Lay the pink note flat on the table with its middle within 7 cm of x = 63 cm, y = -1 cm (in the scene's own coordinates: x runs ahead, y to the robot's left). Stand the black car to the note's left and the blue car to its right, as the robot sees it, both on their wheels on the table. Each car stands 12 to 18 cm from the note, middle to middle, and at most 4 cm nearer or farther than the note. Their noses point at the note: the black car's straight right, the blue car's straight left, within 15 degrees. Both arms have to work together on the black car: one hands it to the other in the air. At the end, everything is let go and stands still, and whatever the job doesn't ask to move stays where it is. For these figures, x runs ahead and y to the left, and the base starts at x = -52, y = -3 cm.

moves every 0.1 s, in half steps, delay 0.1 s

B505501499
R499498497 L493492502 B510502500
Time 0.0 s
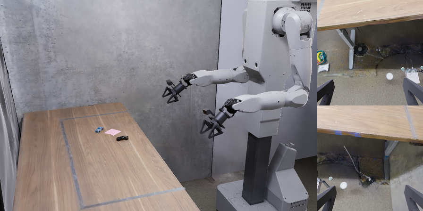C520 R513689785423562482467486593089e659656825 L563691646432564465468517593089e701656704 E500547

R497498497 L493492502 B515503500
R499498497 L494494500 B518504500
L496496501 B519504500
B520504500
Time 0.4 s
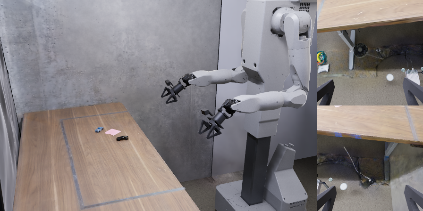C520 R511689784424562482467486593089e656656824 L560691644432564465468517593089e699656703 E500547

B520504500
B520504500
B520504500
B520504500
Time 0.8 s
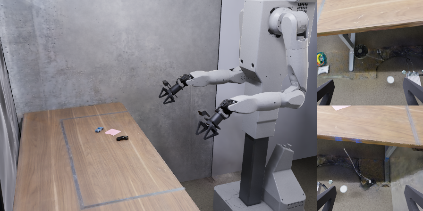C520 R506689781424562482467486593089e652656821 L555691642432564465468517593089e694656700 E500547

B519504500
B519504500
B519504500
B520504500
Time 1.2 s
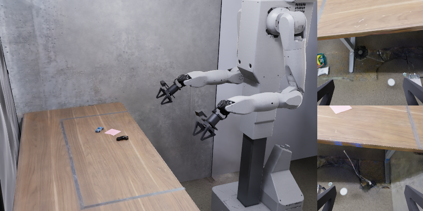C520 R502689779423562482467486593089e647656819 L551691639432564465468517593089e690656698 E500547

B520504500
B520505500
B520505500
B520505500
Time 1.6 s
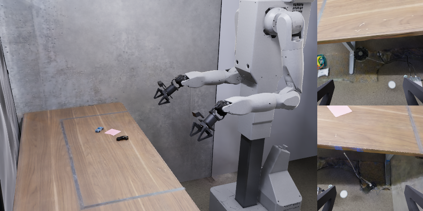C520 R498689777423562482467486593089e644656817 L547691637432564465468517593089e686656695 E500547

B520504500
B520504500
B519504500
B519504500
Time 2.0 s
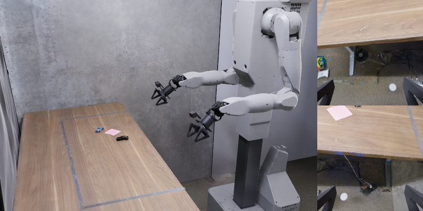C520 R493689774423562482467486593089e639656814 L542691634432564465468517593089e681656693 E500547

B519504500
B520504500
B520504500
B520504500
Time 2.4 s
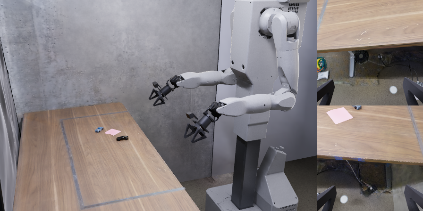C520 R489689772423562482467486593089e635656812 L538691632432564465468517593089e677656690 E500547

B520504500
B520504500
B520504500
B520504500
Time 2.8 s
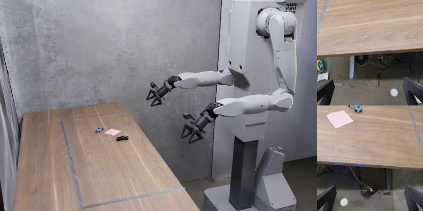C520 R485689770423562482467486593089e631656810 L534691630432564465468517593089e673656688 E500547

B519504500
B519505500
B519505500
B520505500
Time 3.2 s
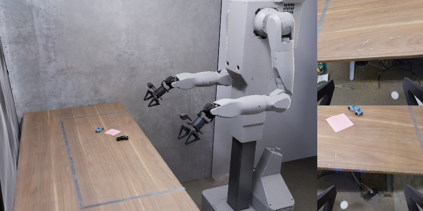C520 R480689767423562482467486593089e626656807 L530691627432564465468517593089e668656686 E500547

B520504500
B520504500
B520504500
B520504500
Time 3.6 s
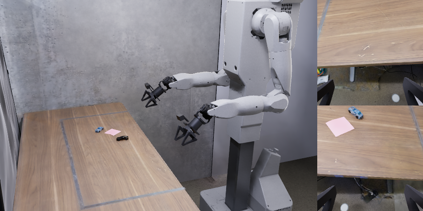C520 R476689765423562482467486593089e622656805 L525691625432564465468517593089e664656683 E500547

B520504500
B519504500
B519504500
B519504500
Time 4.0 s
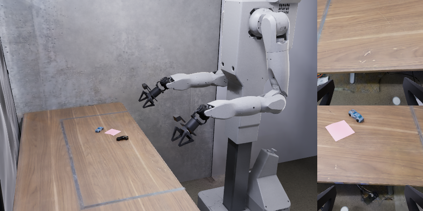C520 R472689762423562482467486593089e618656803 L522691623432564465468517593089e660656681 E500547

B520504500
B520504500
B520504500
B520504500
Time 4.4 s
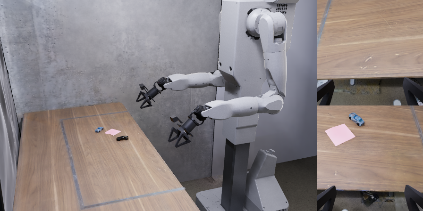C520 R467689760423562482467486593089e613656800 L517691620432564465468517593089e656656678 E500547

B520505500
B520505500
B520505500
B519504500
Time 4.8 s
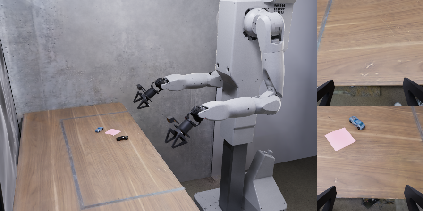C520 R463689757423562482467486593089e609656797 L513691618432564465468517593089e651656676 E500547

B519504500
B519504500
B520504500
B520504500
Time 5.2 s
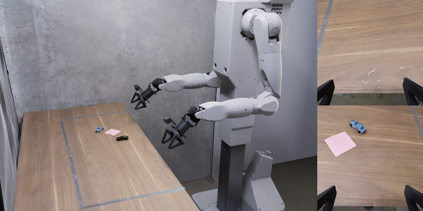C520 R460689755423562482467486593089e605656795 L509691616432564465468517593089e648656674 E500547

B520504500
B520504500
B520504500
B520504500
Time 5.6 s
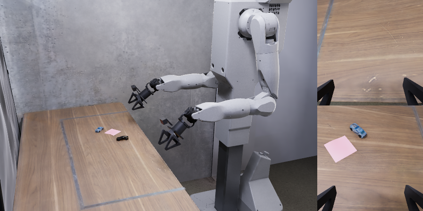C520 R455689753423562482467486593089e600656793 L504691613432564465468517593089e643656671 E500547

B520504500
B519504500
B519504500
B519505500
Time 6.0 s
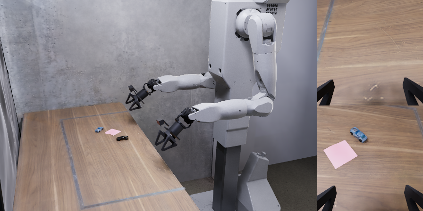C520 R450689750423562482467486593089e596656790 L500691611432564465468517593089e639656669 E500547

B520505500
B520505500
B520504500
B520504500
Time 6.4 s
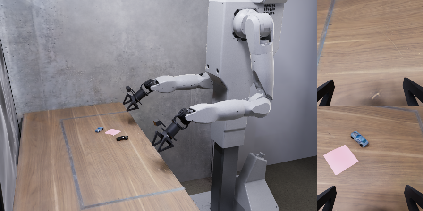C520 R447689748423562482467486593089e593656788 L496691608432564465468517593089e635656667 E500547

B520504500
B520504500
B520504500
B520504500
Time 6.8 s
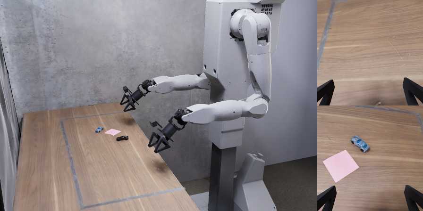C520 R442689746423562482467486593089e588656786 L492691606432564465468517593089e631656664 E500547

B519504500
B519504500
B519504500
B520504500
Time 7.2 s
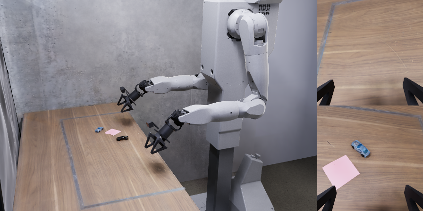C520 R438689743423562482467486593089e583656783 L487691603432564465468517593089e626656662 E500547

B520504500
B520504500
B520505500
B520505500
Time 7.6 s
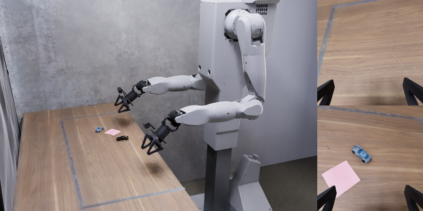C520 R433689741423562482467486593089e579656781 L483691601432564465468517593089e621656659 E500547

B520505500
B520504500
B520504500
B519504500
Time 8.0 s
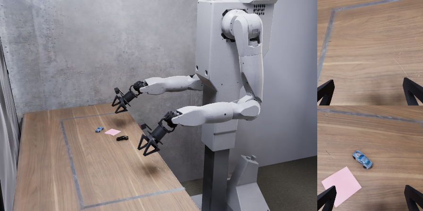C520 R429689738423562482467486593089e575656778 L478691598432564465468517593089e617656657 E500547

B519504500
B519504500
B520504500
B520504500
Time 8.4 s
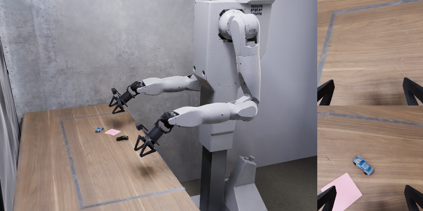C520 R425689736423562482467486593089e571656776 L475691596432564465468517593089e614656655 E500547

B515503500
B510503500
B505502500
hold
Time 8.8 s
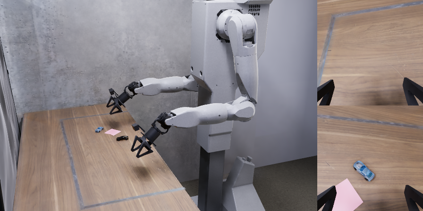C520 R422689734423562482467486593089e568656775 L471691594432564465468517593089e610656653 E500547

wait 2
R506510496502486494488
R513520494501472490488
R511524504504468489483
R507526515508470490489
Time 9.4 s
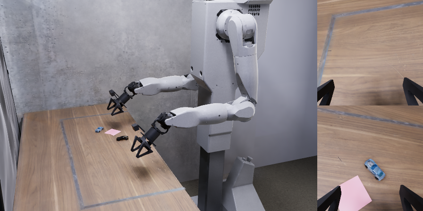C520 R425692731431566469452489587071e565655782 L471691594432564465468517593089e610656653 E500547

R510524508506468489482
R513524500504466489488
R509522503506468489482
R506522506506468489489
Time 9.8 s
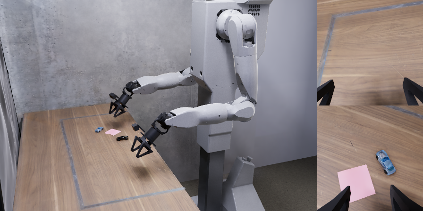C520 R428696730444571458434492574049e558651795 L471691594432564465468517593089e610656653 E500547

R507520504505468491482
R504520506505468491488
R505526504505470491482
R499528502505474491489
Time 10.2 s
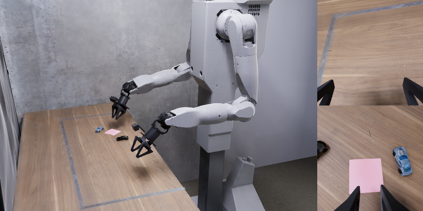C520 R432702729464577447416498554021e549646804 L471691594432564465468517593089e610656653 E500547

R494516504504486495495
R491514501503494499500
R493516496500496500500
R499524496501496498500
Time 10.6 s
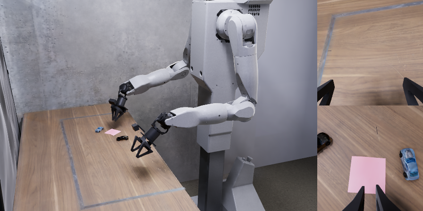C520 R430705728469578446412499547015e543644806 L471691594432564465468517593089e610656653 E500547

R499520496501496498500
R500516494
R498512493501496498500
R498512493
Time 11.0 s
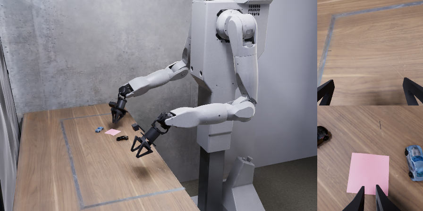C520 R431709728472579446411499545015e542644805 L471691594432564465468517593089e610656653 E500547

R498512495500496500500
R499508496
R501504498
hold
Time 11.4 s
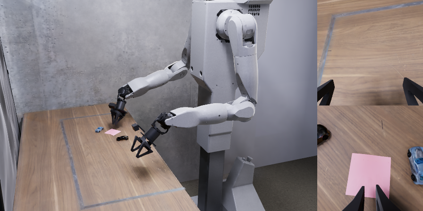C520 R431710727473579445410499544015e540644804 L471691594432564465468517593089e610656653 E500547

hold
R494528485
R490556473
R490550473
R498532480
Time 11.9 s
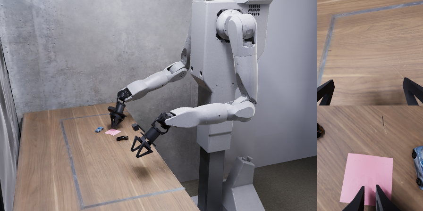C520 R430719724474579445410500543015e539645800 L471691594432564465468517593089e610656653 E500547

R496522494
R492524504
R496530507
R494526498
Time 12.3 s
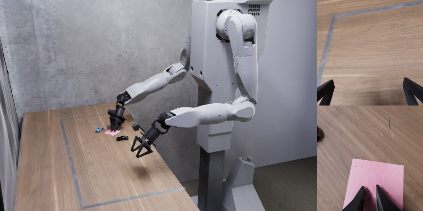C520 R428720722473577443409500542016e537646796 L471691594432564465468517593089e610656653 E500547

R494522487
R486522466505502498500
R484522448
R484522435
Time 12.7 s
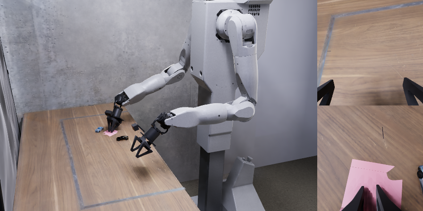C520 R425719719472577442410499543016e535646793 L471691595432564465468517593089e610656652 E500547

R500500500500500500500 B500500500
R500500500500500500500
R521518520
R509526529506502496500
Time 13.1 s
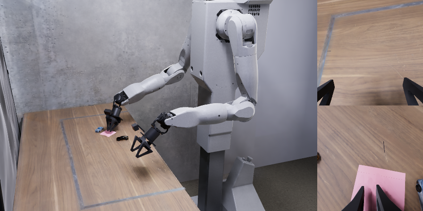C520 R424718716472576441409499542016e534646792 L471691595432564465468517593089e610656652 E500547

R504506512
R501504504
R501502504
R501502504
R500504506
R501504504
R501502504
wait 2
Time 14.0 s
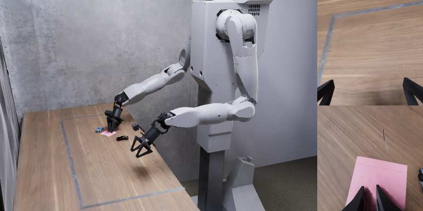C520 R425720719472577443410499543016e535646793 L471691595432564465468517593089e610656652 E500547

hold
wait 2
R500514500
R500524500
R501522492
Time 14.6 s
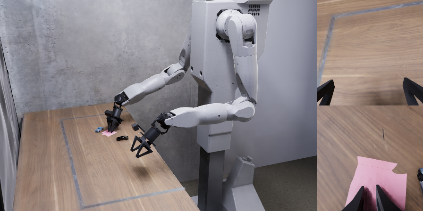C520 R425720719472577442409499542016e534646793 L471691595432564465468517593089e610656652 E500547

R502520488
R503520473
R505520460
R505520442
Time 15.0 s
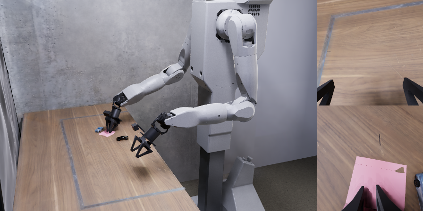C520 R422720716471576443410498543016e532646789 L471691595432564465469517593089e610656652 E500547

R509520429
R512520420
R515520417
R515520417
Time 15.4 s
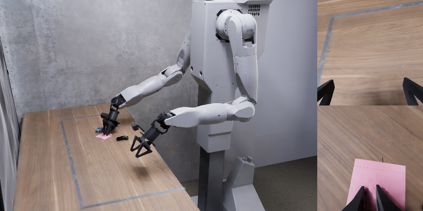C520 R419720704469576443410497544016e529646781 L471691595432564466469517593089e610656652 E500547

R515520418
R517522419
R517522419
R516522421
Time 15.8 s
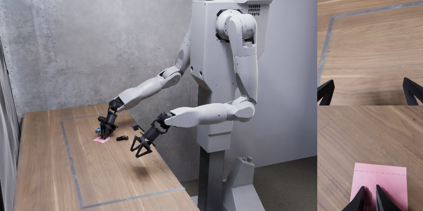C520 R417720691469576443410497544015e526646771 L471691595432564466469517593089e610656652 E500547

R516522421
R518522422
R518522422
R520524422
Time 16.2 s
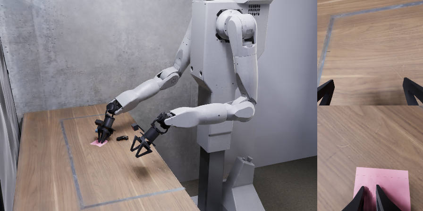C520 R415720679469576443410497544015e522645761 L471691595432564466469517593089e610656652 E500547

R518522422
R523524438
R524524455
R525504477
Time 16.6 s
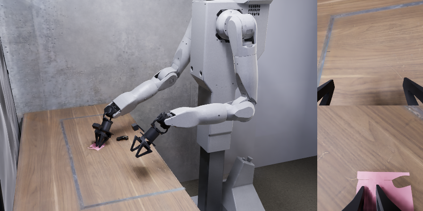C520 R414720667469576443410497544015e519642752 L471691595432564466469517593089e610656652 E500547

R523482493
R530462512
R521446530
R512438544
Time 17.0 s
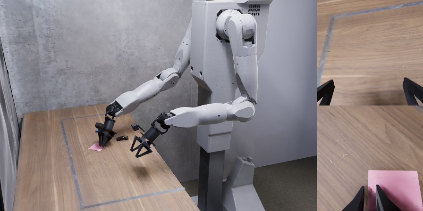C520 R421714666473578443410500543015e523645756 L471691595432564465469517593089e610656652 E500547

R511438548
R508462526
R504486506
R504498495
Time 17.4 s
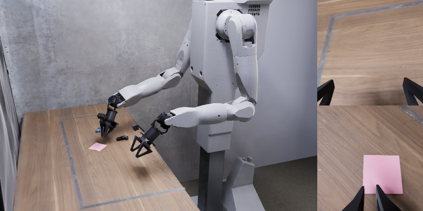C520 R422707674472578444410499544015e526647765 L471691595432564465469517593089e610656652 E500547

R501496490
R501496490
R501494490
R501496490
R502498494
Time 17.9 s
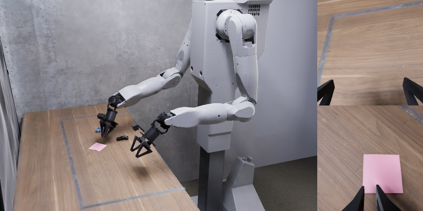C520 R422707674472578444410499544015e526647765 L471691595432564465469517593089e610656652 E500547

R501498496
hold
hold
R516498514496514505500
R535496527493528508500
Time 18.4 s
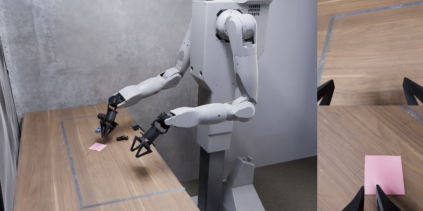C520 R421705674469576444411497546015e530648765 L471691595432564465468517593089e610656652 E500547

R561506533492534506509
R578520533493534502509
R576514530492534504511e628532490
R569504528492534506507
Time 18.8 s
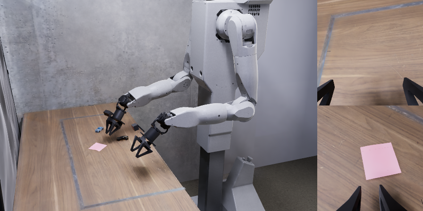C520 R431705681452572450425496566027e549654765 L471691595432564465468517593089e610656652 E500547

R564502528491534508510
R562502527492534506507
R561504525490532505509
R561504525490532505507
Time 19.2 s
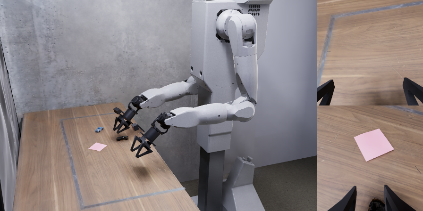C520 R440704687438566459441495581037e568656761 L471691595432564465468517593089e610656652 E500547

R558502528492532506510
R554502527492532506507e582492490
R537502515495520503500e543496510
R530508517497516503507
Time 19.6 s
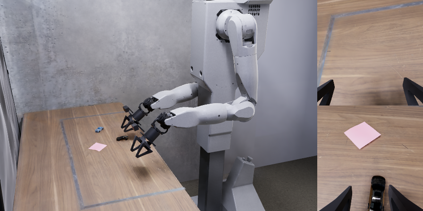C520 R452704691427561469461500592048e586655757 L471691595432564465468517593089e610656652 E500547

R507502522501512504507e511500516 Le500500500
R513502519499514504500e514500515
R521506511497510503500
R511514518499510502500
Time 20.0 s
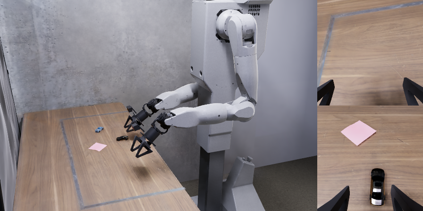C520 R453704695422558476470499595054e589655759 L471691595432564465468517593089e610656652 E500547

R506524508500508500500
R497520501e483504518
R494514500499504502500e476506526
R489512507501502503500
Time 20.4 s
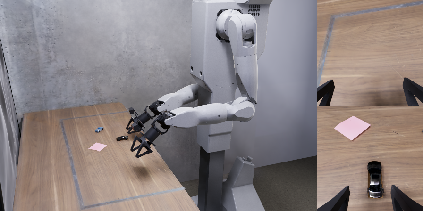C520 R455707693421558477473502596054e590655759 L471691595432564465468517593089e610656652 E500547

R487518519502506501500
R496516507
R499508504e489502515
Re490502518
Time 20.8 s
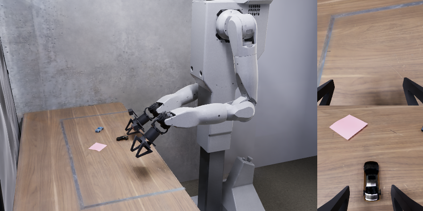C520 R454710696421558480477501597054e588655761 L471691595432564465468517593089e610656652 E500547

R497500503
R494500511
R496500507
hold
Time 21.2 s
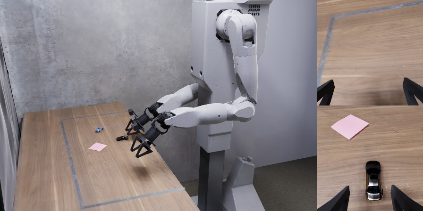C520 R454710696421558480476501597054e587655762 L471691595432564465468517593089e610656652 E500547

hold
hold
hold
hold
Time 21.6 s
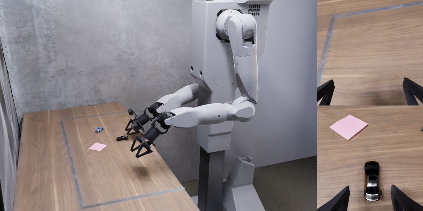C520 R453710696421557480476501597054e586655763 L471691595432564465468517593089e610656652 E500547

hold
R491512501500498500500
R486522504502494501500
R484522503502494501500
R485518506502496501500
R489514501500496500500e478502520
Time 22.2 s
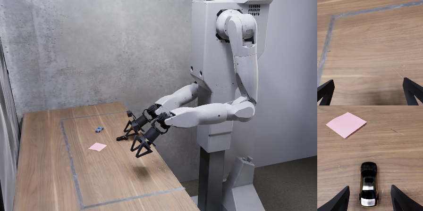C520 R451713697421557479474499596054e583656764 L471691595432564465468517593089e610656652 E500547

R496508499e482502521
R494508504500498500490
R492512504500500500490
R494516498500500500495
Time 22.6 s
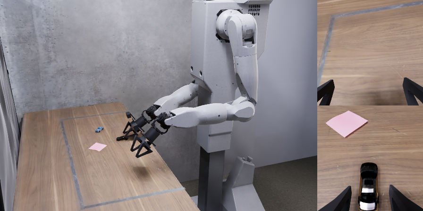C520 R450716697421557478472499596044e580656766 L471691595432564465468517593089e610656652 E500547

R495514496
R499506496
R502502494
R501500496
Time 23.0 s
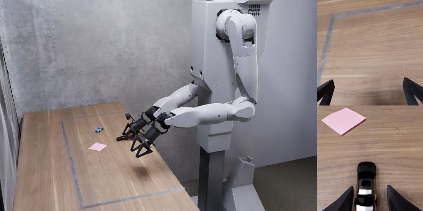C520 R449717697421557478472499596044e579656766 L471691595432564465468517593089e610656652 E500547

R501500496
R501500496
R502500494
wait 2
R501502498500500500468
R503502497500500500468
R501502496500500500483
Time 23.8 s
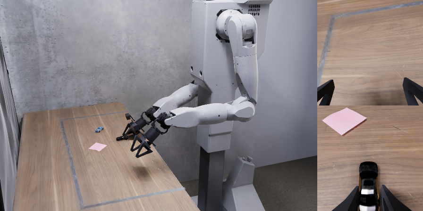C520 R449717697421557478472499596024e579656766 L471691595432564465468517593089e610656652 E500547

R501502498500500500489
R500502500500500500489
R500502500500500500489
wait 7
R501490484503498510490 L488496528510502495495
R501478466507496522490 L479490556520504490495
R502472456507494523490 L467480567522504491500
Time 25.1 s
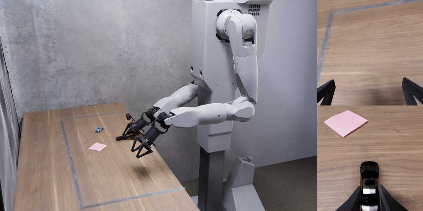C520 R449716694417552478471494595024e579656765 L471692598436570469469513594084e608656653 E500547

R500470458507496523490 L460476575523504493494
R494468460508498526490 L465478573524504491494
R496470463509496524490 L469482568522504491500
R497470459507496523490 L472482564521506488495e498462294
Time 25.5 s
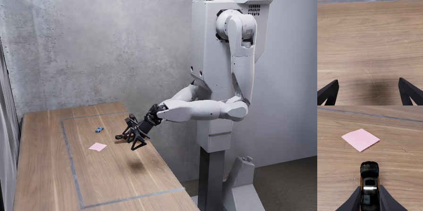C520 R449711686411540477469485594024e578656764 L464688614437576483472498596078e602656653 E500547

R496470461506496525490 L480484542521502482495e480454291
R496470461507496523490e474502495 L476482557524504479500e459450315
R497470459509496524490e472502497 L471484585532508475494e441450345
R494468460508496526490 L469484593534508474494e428452374
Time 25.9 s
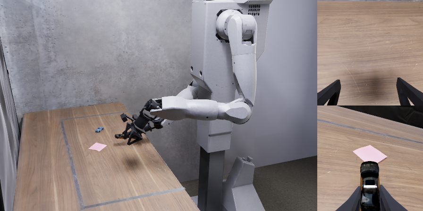C520 R451705675406524475469474591024e574656761 L459685622441580493474489596070e599652632 E500547

R489470469508498526490 L469482593534508475500e423456404
R493472466509498524490 L464478587533506477495e418462430
R497470459509496524490 L462474582530506481495e418468455
R498466455507494523490 L459474573527504484500e425476477
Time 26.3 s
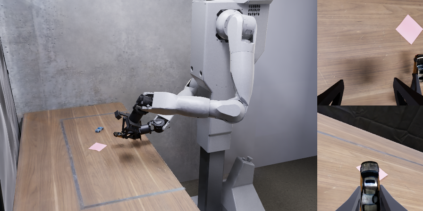C520 R450700669404509474473462588024e570656759 L455684640453587513475472593061e589647622 E500547

R496478475504498514490 L459486560520502492495
R493490496 L463500553515502494495
R496496505 L477514556515502492500e462490500
R499498504 L485522550510502495500e470484482
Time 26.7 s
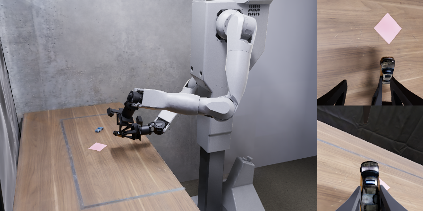C520 R450697665404504473474459587024e567656757 L448684653459587526474462589056e578644621 E500547

L485520526
L482512492
L490514499500498500500e483480469
L494512511e482474460
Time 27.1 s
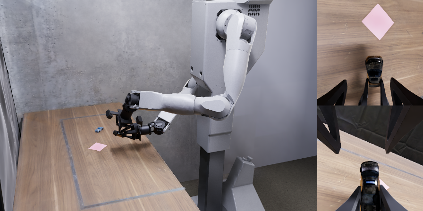C520 R449697665404504473474459587024e567656757 L446688658459587527474460588056e575642619 E500547

L493508502
L484502486
L489506501e481478470
L496510507501500498500e481472464
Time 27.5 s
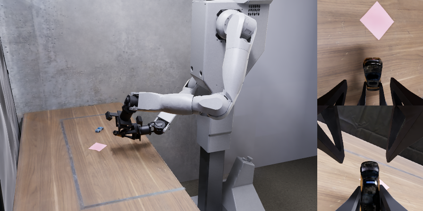C520 R449697665404504473474459587024e567656757 L445690660459587528474460588056e572639615 E500547

L494502500
Re508500494 L485492482
Re508500494 L493496489e496492488
R503502497 Le498494489
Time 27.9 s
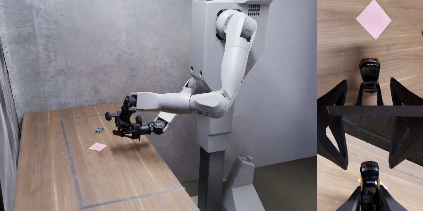C520 R448696667403503474475458588024e568656757 L444690661460587528474459588056e570637612 E500547

R504502493 L501502496
hold
hold
hold
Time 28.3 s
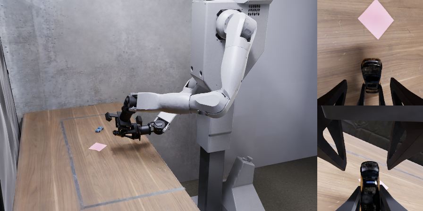C520 R449696665404503473474459587024e568656756 L445691660460587528474460588056e570636611 E500547

hold
hold
hold
hold
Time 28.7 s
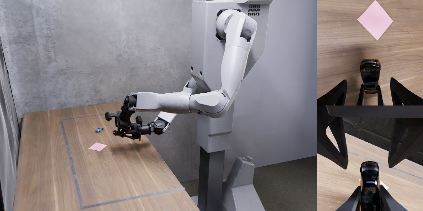C520 R449696665404504473474459587024e568656756 L444691660460587528474460588056e569636611 E500547

hold
L498510506500502500494
L495516509500502500494
L495516509
L496510505e487482481
L495506509499500502495e484480478
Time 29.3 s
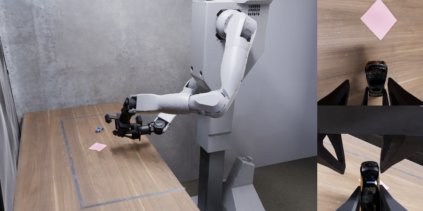C520 R449696665404504473474459587024e568656756 L445695661460588527474461588050e569635610 E500547

L490502503499500502494
L486502497
L493510502
L497508503e490492492
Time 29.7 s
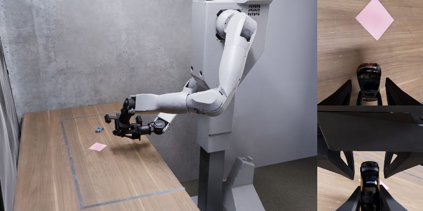C520 R449696665404504473474459587024e568656756 L443695662460587528474460588044e566634609 E500547

L499504502e492490491
hold
L494494498
L496496499
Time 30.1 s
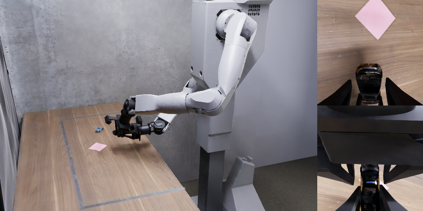C520 R449696665404504473474459587024e568656756 L443696663460587528474460588044e565633608 E500547

hold
hold
hold
L499502502500500500468
L499502502500500500468
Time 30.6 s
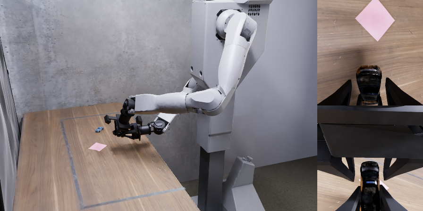C520 R449696665404504473474459587024e568656756 L443696663460587528474460588030e565633608 E500547

L499502502500500500483
L500502500500500500486e496494494
L500502500500500500486e496494494
L500500500500500500486
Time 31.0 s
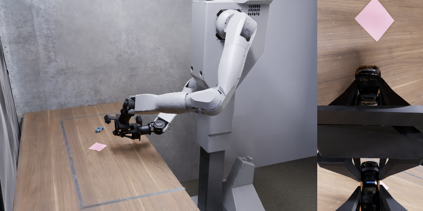C520 R449697666404504474474459588024e568656756 L443696663459587528475460588028e565632608 E500547

hold
hold
R502502501500500500540
R501502503500500500540
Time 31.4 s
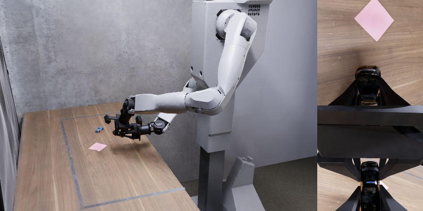C520 R449696666404503473474459587035e568656756 L443696663459587528475460588028e565632608 E500547

R503502503500500500535
R503504503500500500515
R522506516 L484498490e482484490
R542508527 L470494482e470478490
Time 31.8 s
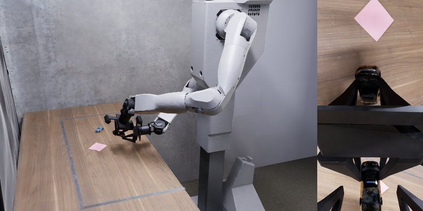C520 R450696666404503473474459588070e569656757 L443696664460587528475460588028e564632608 E500547

R549508548501498498500 L467492474494514498490
R545510568502498494500 L471494473489526496490
R529508556504498495500 L480498483488520498490
R506508551505496491500e528498541 L486502485489522496490
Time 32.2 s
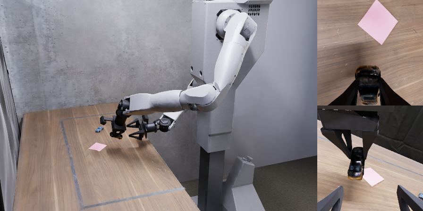C520 R459697675404505472473459587070e577656766 L438697657466590527484466592028e557626605 E500547

R493504546507492485500e519498542 L489506490487532494490e446448484
R480494548506494483500 L488512485482536492490e434436484
R472502545509492480500 L471496473480538495490e426430488
R463504547511492480500 L460486468480538497490e425428496
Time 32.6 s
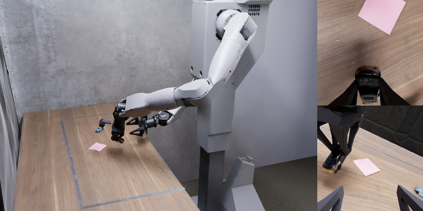C520 R456698683407519467462459583070e578656774 L440702657478594527504473596028e548618604 E500547

R462502544511490480500 L464488469480538495490
R462500542509490480496 L470492475480538495490
R458498543508490482500 L472496482482536496490
R458498543510490482500 L476498483483534494490
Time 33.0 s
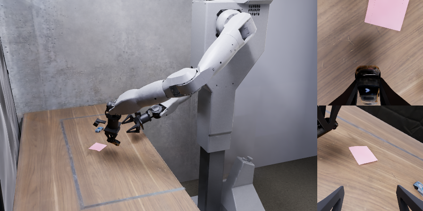C520 R449699691414535463450461577066e573655782 L437703652489597520529483594028e535606605 E500547

R459498541511490480500 L470494483482534496490
R459498541509490480500 L465490484482536496490
R459496541509490480500 L471494486482536496490
R458496543511490480500 L473498487482536496490e465488547
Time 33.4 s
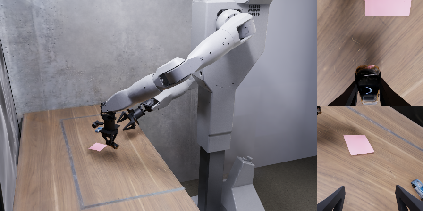C520 R443700697423549460440464571066e566654789 L435705648498599512548491587028e526598610 E500547

R456496542510490482500 L476500490485536495490e474504550
R456496542510492482500 L481508487484534492490
R456496544511492480500 L489516488482534492490
R458500543511490480495 L486514491483536494490
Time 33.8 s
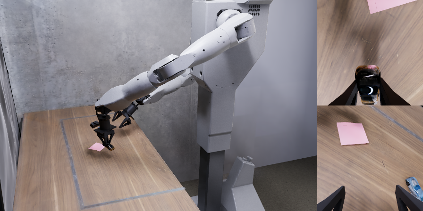C520 R435700705436564459429470563066e554650795 L431705643505600498571498570027e520597621 E500547

R455500546511490480495 L487514494485536493490
R454498548511492480500 L488514492485536493490
R456498544511492480500 L488514492485534493490
R456498542511490480500 L489522494485532493490
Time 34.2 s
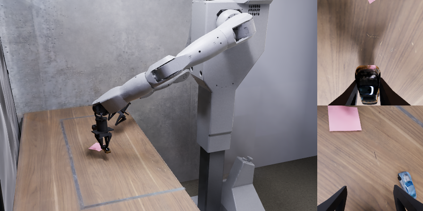C520 R428701713449576460421477556061e541646800 L428707640508599485587500550027e517601632 E500547

R456498544509490480500 L491532495487530494490
R456494542508494484500 L497546503491520495490
R463494536508496488500 L503552510495510496490
R475496525506496489500 L504550512497508497490e506556557
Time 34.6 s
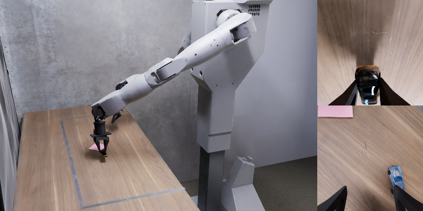C520 R422701720461584461415484551061e531641804 L427713637508597478593501537027e517607645 E500547

R482504517504496493500 L502546513499508497490e504554527
R488510511 L502532501
R492510510502496494495 L505520491
R492508512503496492495 L503508491
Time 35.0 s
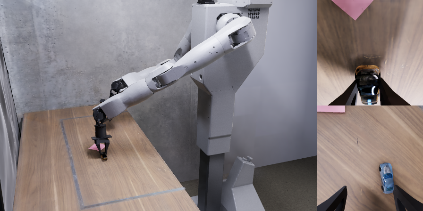C520 R419700723466586463413487548060e524641806 L427719642508597477595500533027e517614652 E500547

R483502518504498493500 L501504498
R478494520504498495500
R482496517502498494500
R486502516502498494500
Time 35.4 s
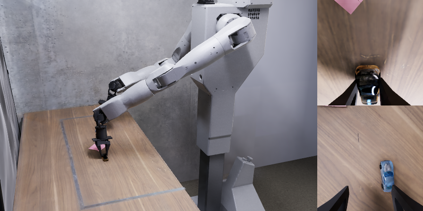C520 R417701724471589464412490546056e521639806 L427720641509597477594499533027e518614652 E500547

R489504513504498495500
R495504509 Le504510508
R496500505 Le503510510
R497502503 L506508502
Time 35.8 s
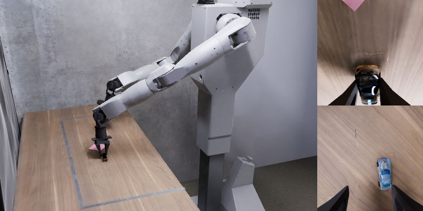C520 R416701726474590465411492545056e518638806 L426718640508597476595501532027e518615652 E500547

R499502504 L505510504
R499502504 L505510497e502508507
R499502504 Le501506503
R499502502 L496500507
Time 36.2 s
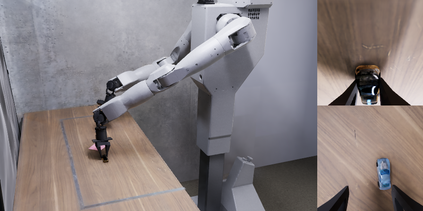C520 R416701726474590465411492545056e518638806 L428720638509597476594499533027e518615653 E500547

R499504502 L497500503
hold
hold
hold
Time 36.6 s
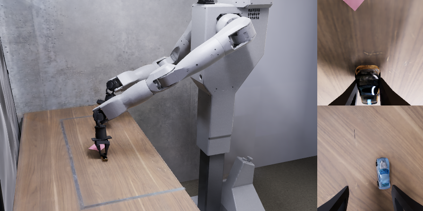C520 R415701726474590465411492545056e518637807 L427719640508597477595500532028e518615652 E500547

hold
hold
hold
hold
L500502500500500500530
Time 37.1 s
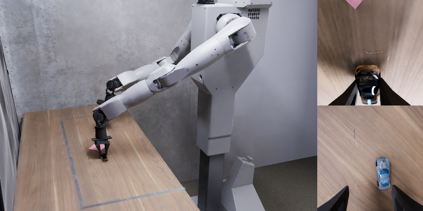C520 R415701726474590465411492545056e518637807 L427719640508597477594500533028e518615652 E500547

L500500500500500500530
L500498500500500500522
L500496494e503506484
L504464489502500501500e516498404
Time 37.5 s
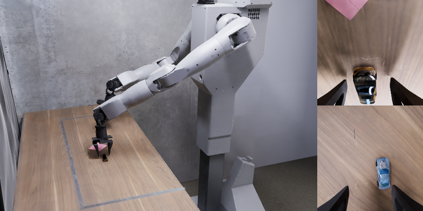C520 R415701726474590465411492545056e518637807 L427718642509597477595499532056e518615649 E500547

L508436488506500502500
L520422471515500505500e540478319
L522412448522498510500e553474311
L533412433532498513500e574478306
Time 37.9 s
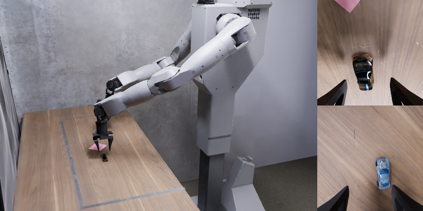C520 R415701726474590465411492545056e518637807 L428710641507598481595499531056e522613632 E500547

L545414424539498515500e593484306
L555414419545498517500e607488315
L559412414549498519500e619490323
L550430426539498515500e600492361
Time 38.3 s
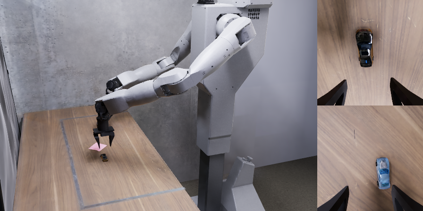C520 R415701726474590465411492545056e518637807 L431700633501600497595500532056e531611611 E500547

L543450441528500512500e579496398
L531468458516500508500e554498434
L517488474508498503500e525500468
L505502491
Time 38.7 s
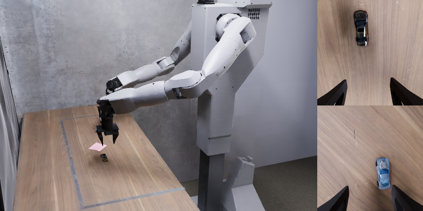C520 R415701726474590465411492545056e518637807 L437693621497600508594500535056e540610598 E500547

L500502519
L500502519
L501502509
L501502504
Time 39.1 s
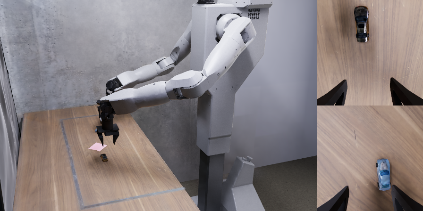C520 R415701726475590465411492544056e517637806 L437693623497600509594500534056e541610597 E500547

L501504503
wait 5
R485516506502498494500
R473528510503496491500
R459526514504498493500
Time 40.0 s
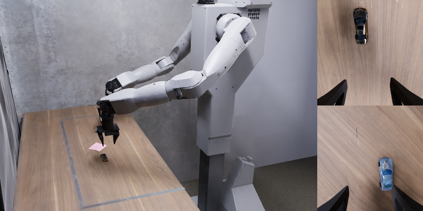C520 R415705728480592466410496543056e515636805 L437693624497599510594500534056e541610597 E500547

R469508504
R477506499501498498500
R484512497501496496500
R485518501502498494500
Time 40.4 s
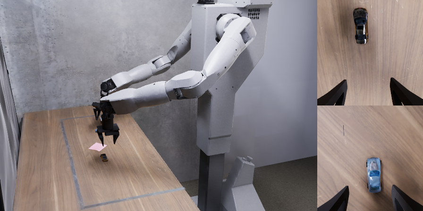C520 R409706729482593467409497542056e510634802 L437693624497599510594500534056e541610597 E500547

R485512501
R484510499501500498500
R486510497501498496500
R488510498
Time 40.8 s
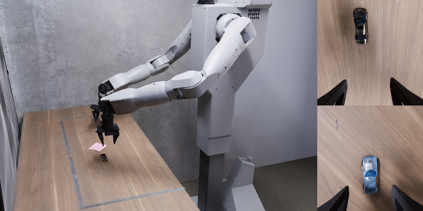C520 R407709730486594468409500541056e507633799 L437693624497599510594500534056e541610597 E500547

R486508497
R492506497
R499504497
R501504496
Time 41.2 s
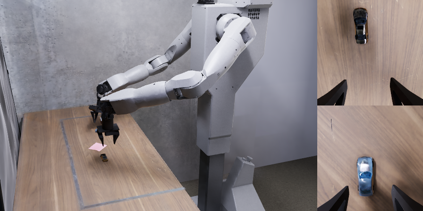C520 R405710731486594468409500541056e506633798 L437693624497599510594500534056e541610597 E500547

R501504496
R501504496
R502504494
R501504496
R501504496
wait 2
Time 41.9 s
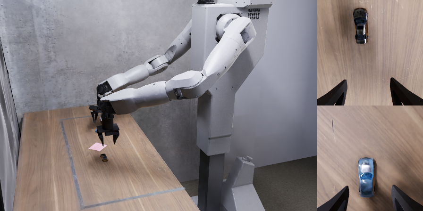C520 R406710730486594468409500541056e506633797 L437693624497599510594500534056e541610597 E500547

hold
R504524495503496499500
R510546491503494497500
R508536490
R503524492501500498492
R499524497500500500492
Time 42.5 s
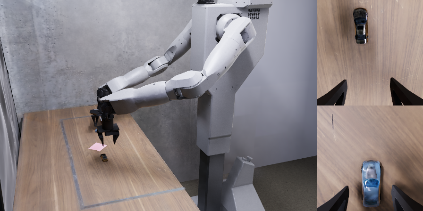C520 R408716728489594469407501538052e505634794 L437693624497599510594500534056e541610597 E500547

R495522502500502500491
R496516501500502500495
R497510497499500502467
R496504499499500502470
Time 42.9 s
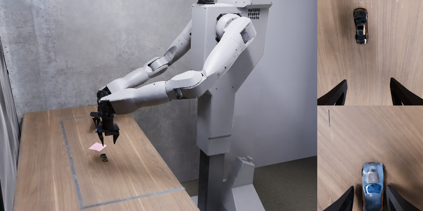C520 R407719728489594469407501538028e505635792 L437693624497599510594500534056e541610597 E500547

R497504501500500500484
R499504504502500501489
R497502503502502501489
R497502501500502500489
R497476501
R500448500
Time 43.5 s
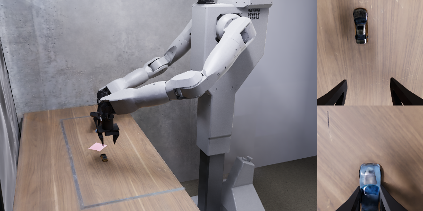C520 R407719728489595470408501538024e505634793 L437693624497599510594500534056e541610597 E500547

R497456501
R492482512
R496504511
R501506504
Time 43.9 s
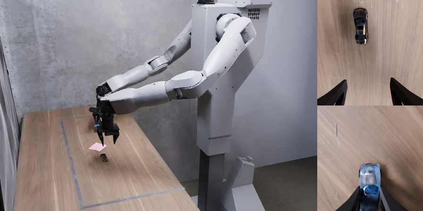C520 R406712727487594469408500538024e505633795 L437693624497599510594500534056e541610597 E500547

R502504501
hold
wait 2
R496496475500492500490
R492488451500486500490
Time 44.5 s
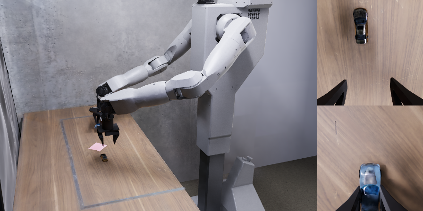C520 R407713727489595469407501537024e504633794 L437693624497599510594500534056e541610598 E500547

R487486445499476502490
R483484444497470503490
R484490459497468503490
R488500473499468502490
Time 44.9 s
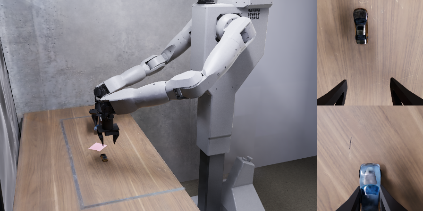C520 R406711718495594467402501517024e499630788 L437693624497599510594500534056e541610598 E500547

R489502475500466500490
R491502471500466500490
R489498464499466502490
R490496463497466501490
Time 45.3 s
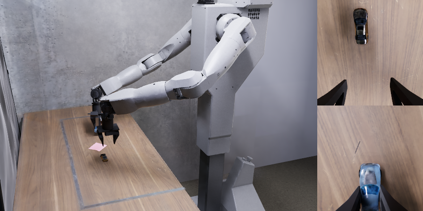C520 R405713714503594467400501493024e494627781 L437693624497599510594500534056e541610598 E500547

R490504467497466501490
R491512471499468502490
R495518477500480500490
R498518482500492500490
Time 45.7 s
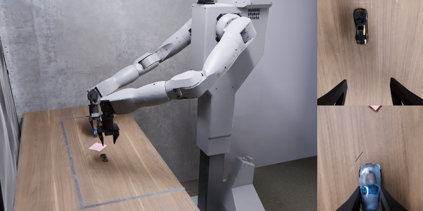C520 R404715709510594468404501472024e490624772 L437693624497599510594500534056e541610598 E500547

R498516487500494500490
R498518493
R498516495500496500490
R497514490
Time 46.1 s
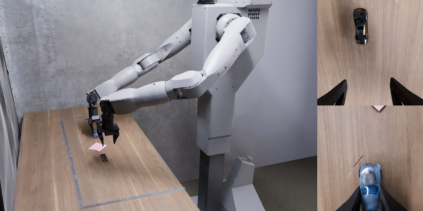C520 R404718709512594468405501470024e489624767 L437693624497599510594500534056e541610598 E500547

R497514490499494502490
R499508491
R498504493
R499504496
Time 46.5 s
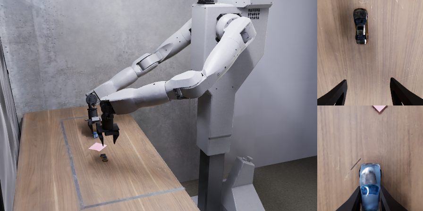C520 R404719708512594468406501467024e489623764 L437693624497599510594500534056e541610598 E500547

R499504497
R501504498
R501504496
R499504497
hold
R501502498
hold
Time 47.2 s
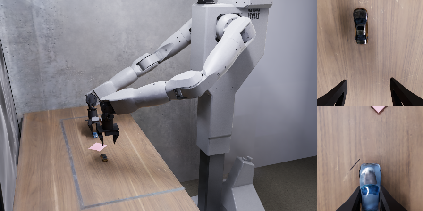C520 R403719707512594468406500467024e489623763 L437693624497599510594500534056e541610598 E500547

hold
R499504502
R499504502
hold
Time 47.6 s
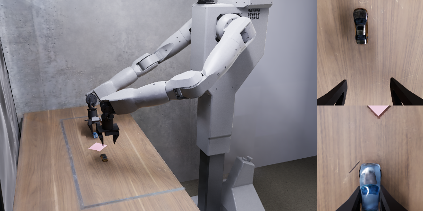C520 R403719707512594468406500467024e489623763 L437693624497599510594500534056e541610598 E500547

hold
R500502500500500500533
R500500500500500500533
R500498500500500500523
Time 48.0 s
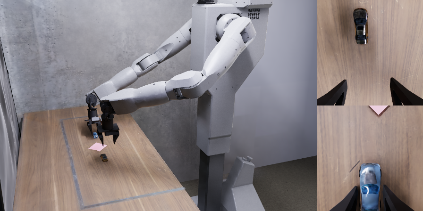C520 R403719707512594468406500467043e489623764 L437693624497599510594500534056e541610598 E500547

R499496502
R501464509
R505432516
R504420537
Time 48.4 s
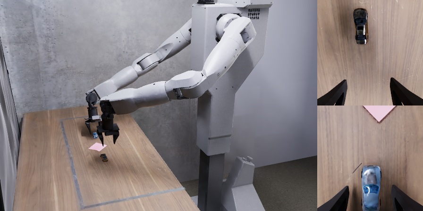C520 R405712705512594468406501466056e489623771 L437693624497599510594500534056e541610598 E500547

R503426560
R508434575
R517442580
R514472553
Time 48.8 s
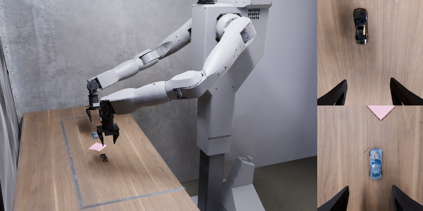C520 R405698715511594468406499466056e490621786 L437693624497599510594500534056e541610598 E500547

R506496525
R504506499
R507506492
R504504493
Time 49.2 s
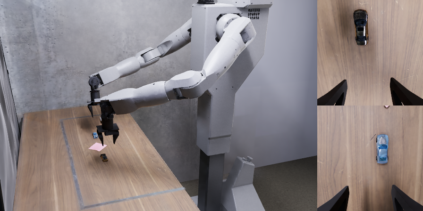C520 R406695722511594468405500467056e491619794 L437693625497599510594500534056e541610598 E500547

R504504495
R503504497
R501504498
R500504500
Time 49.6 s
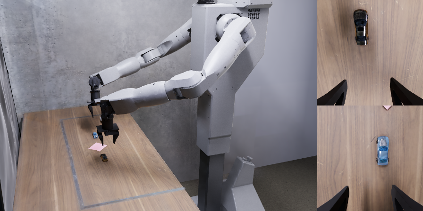C520 R407695721511594468406500467056e491620794 L437693625497599510594500534056e541610598 E500547

hold
hold
hold
hold
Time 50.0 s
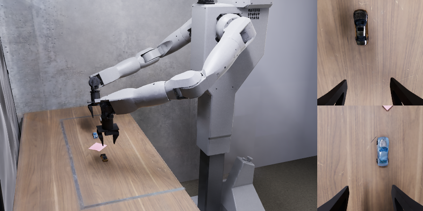C520 R407695721511594468406500467056e491620794 L437693625497599510594500534056e541610598 E500547

hold
hold
hold
hold
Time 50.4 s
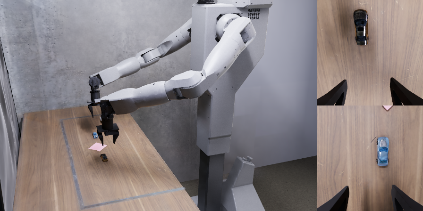C520 R407695721511594468406500467056e491620794 L437693625497599510594500534056e541610598 E500547

hold
hold
hold
hold
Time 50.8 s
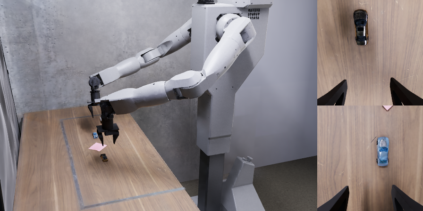C520 R407695721511594468406500467056e491620794 L437693625497599510594500534056e541610598 E500547

done
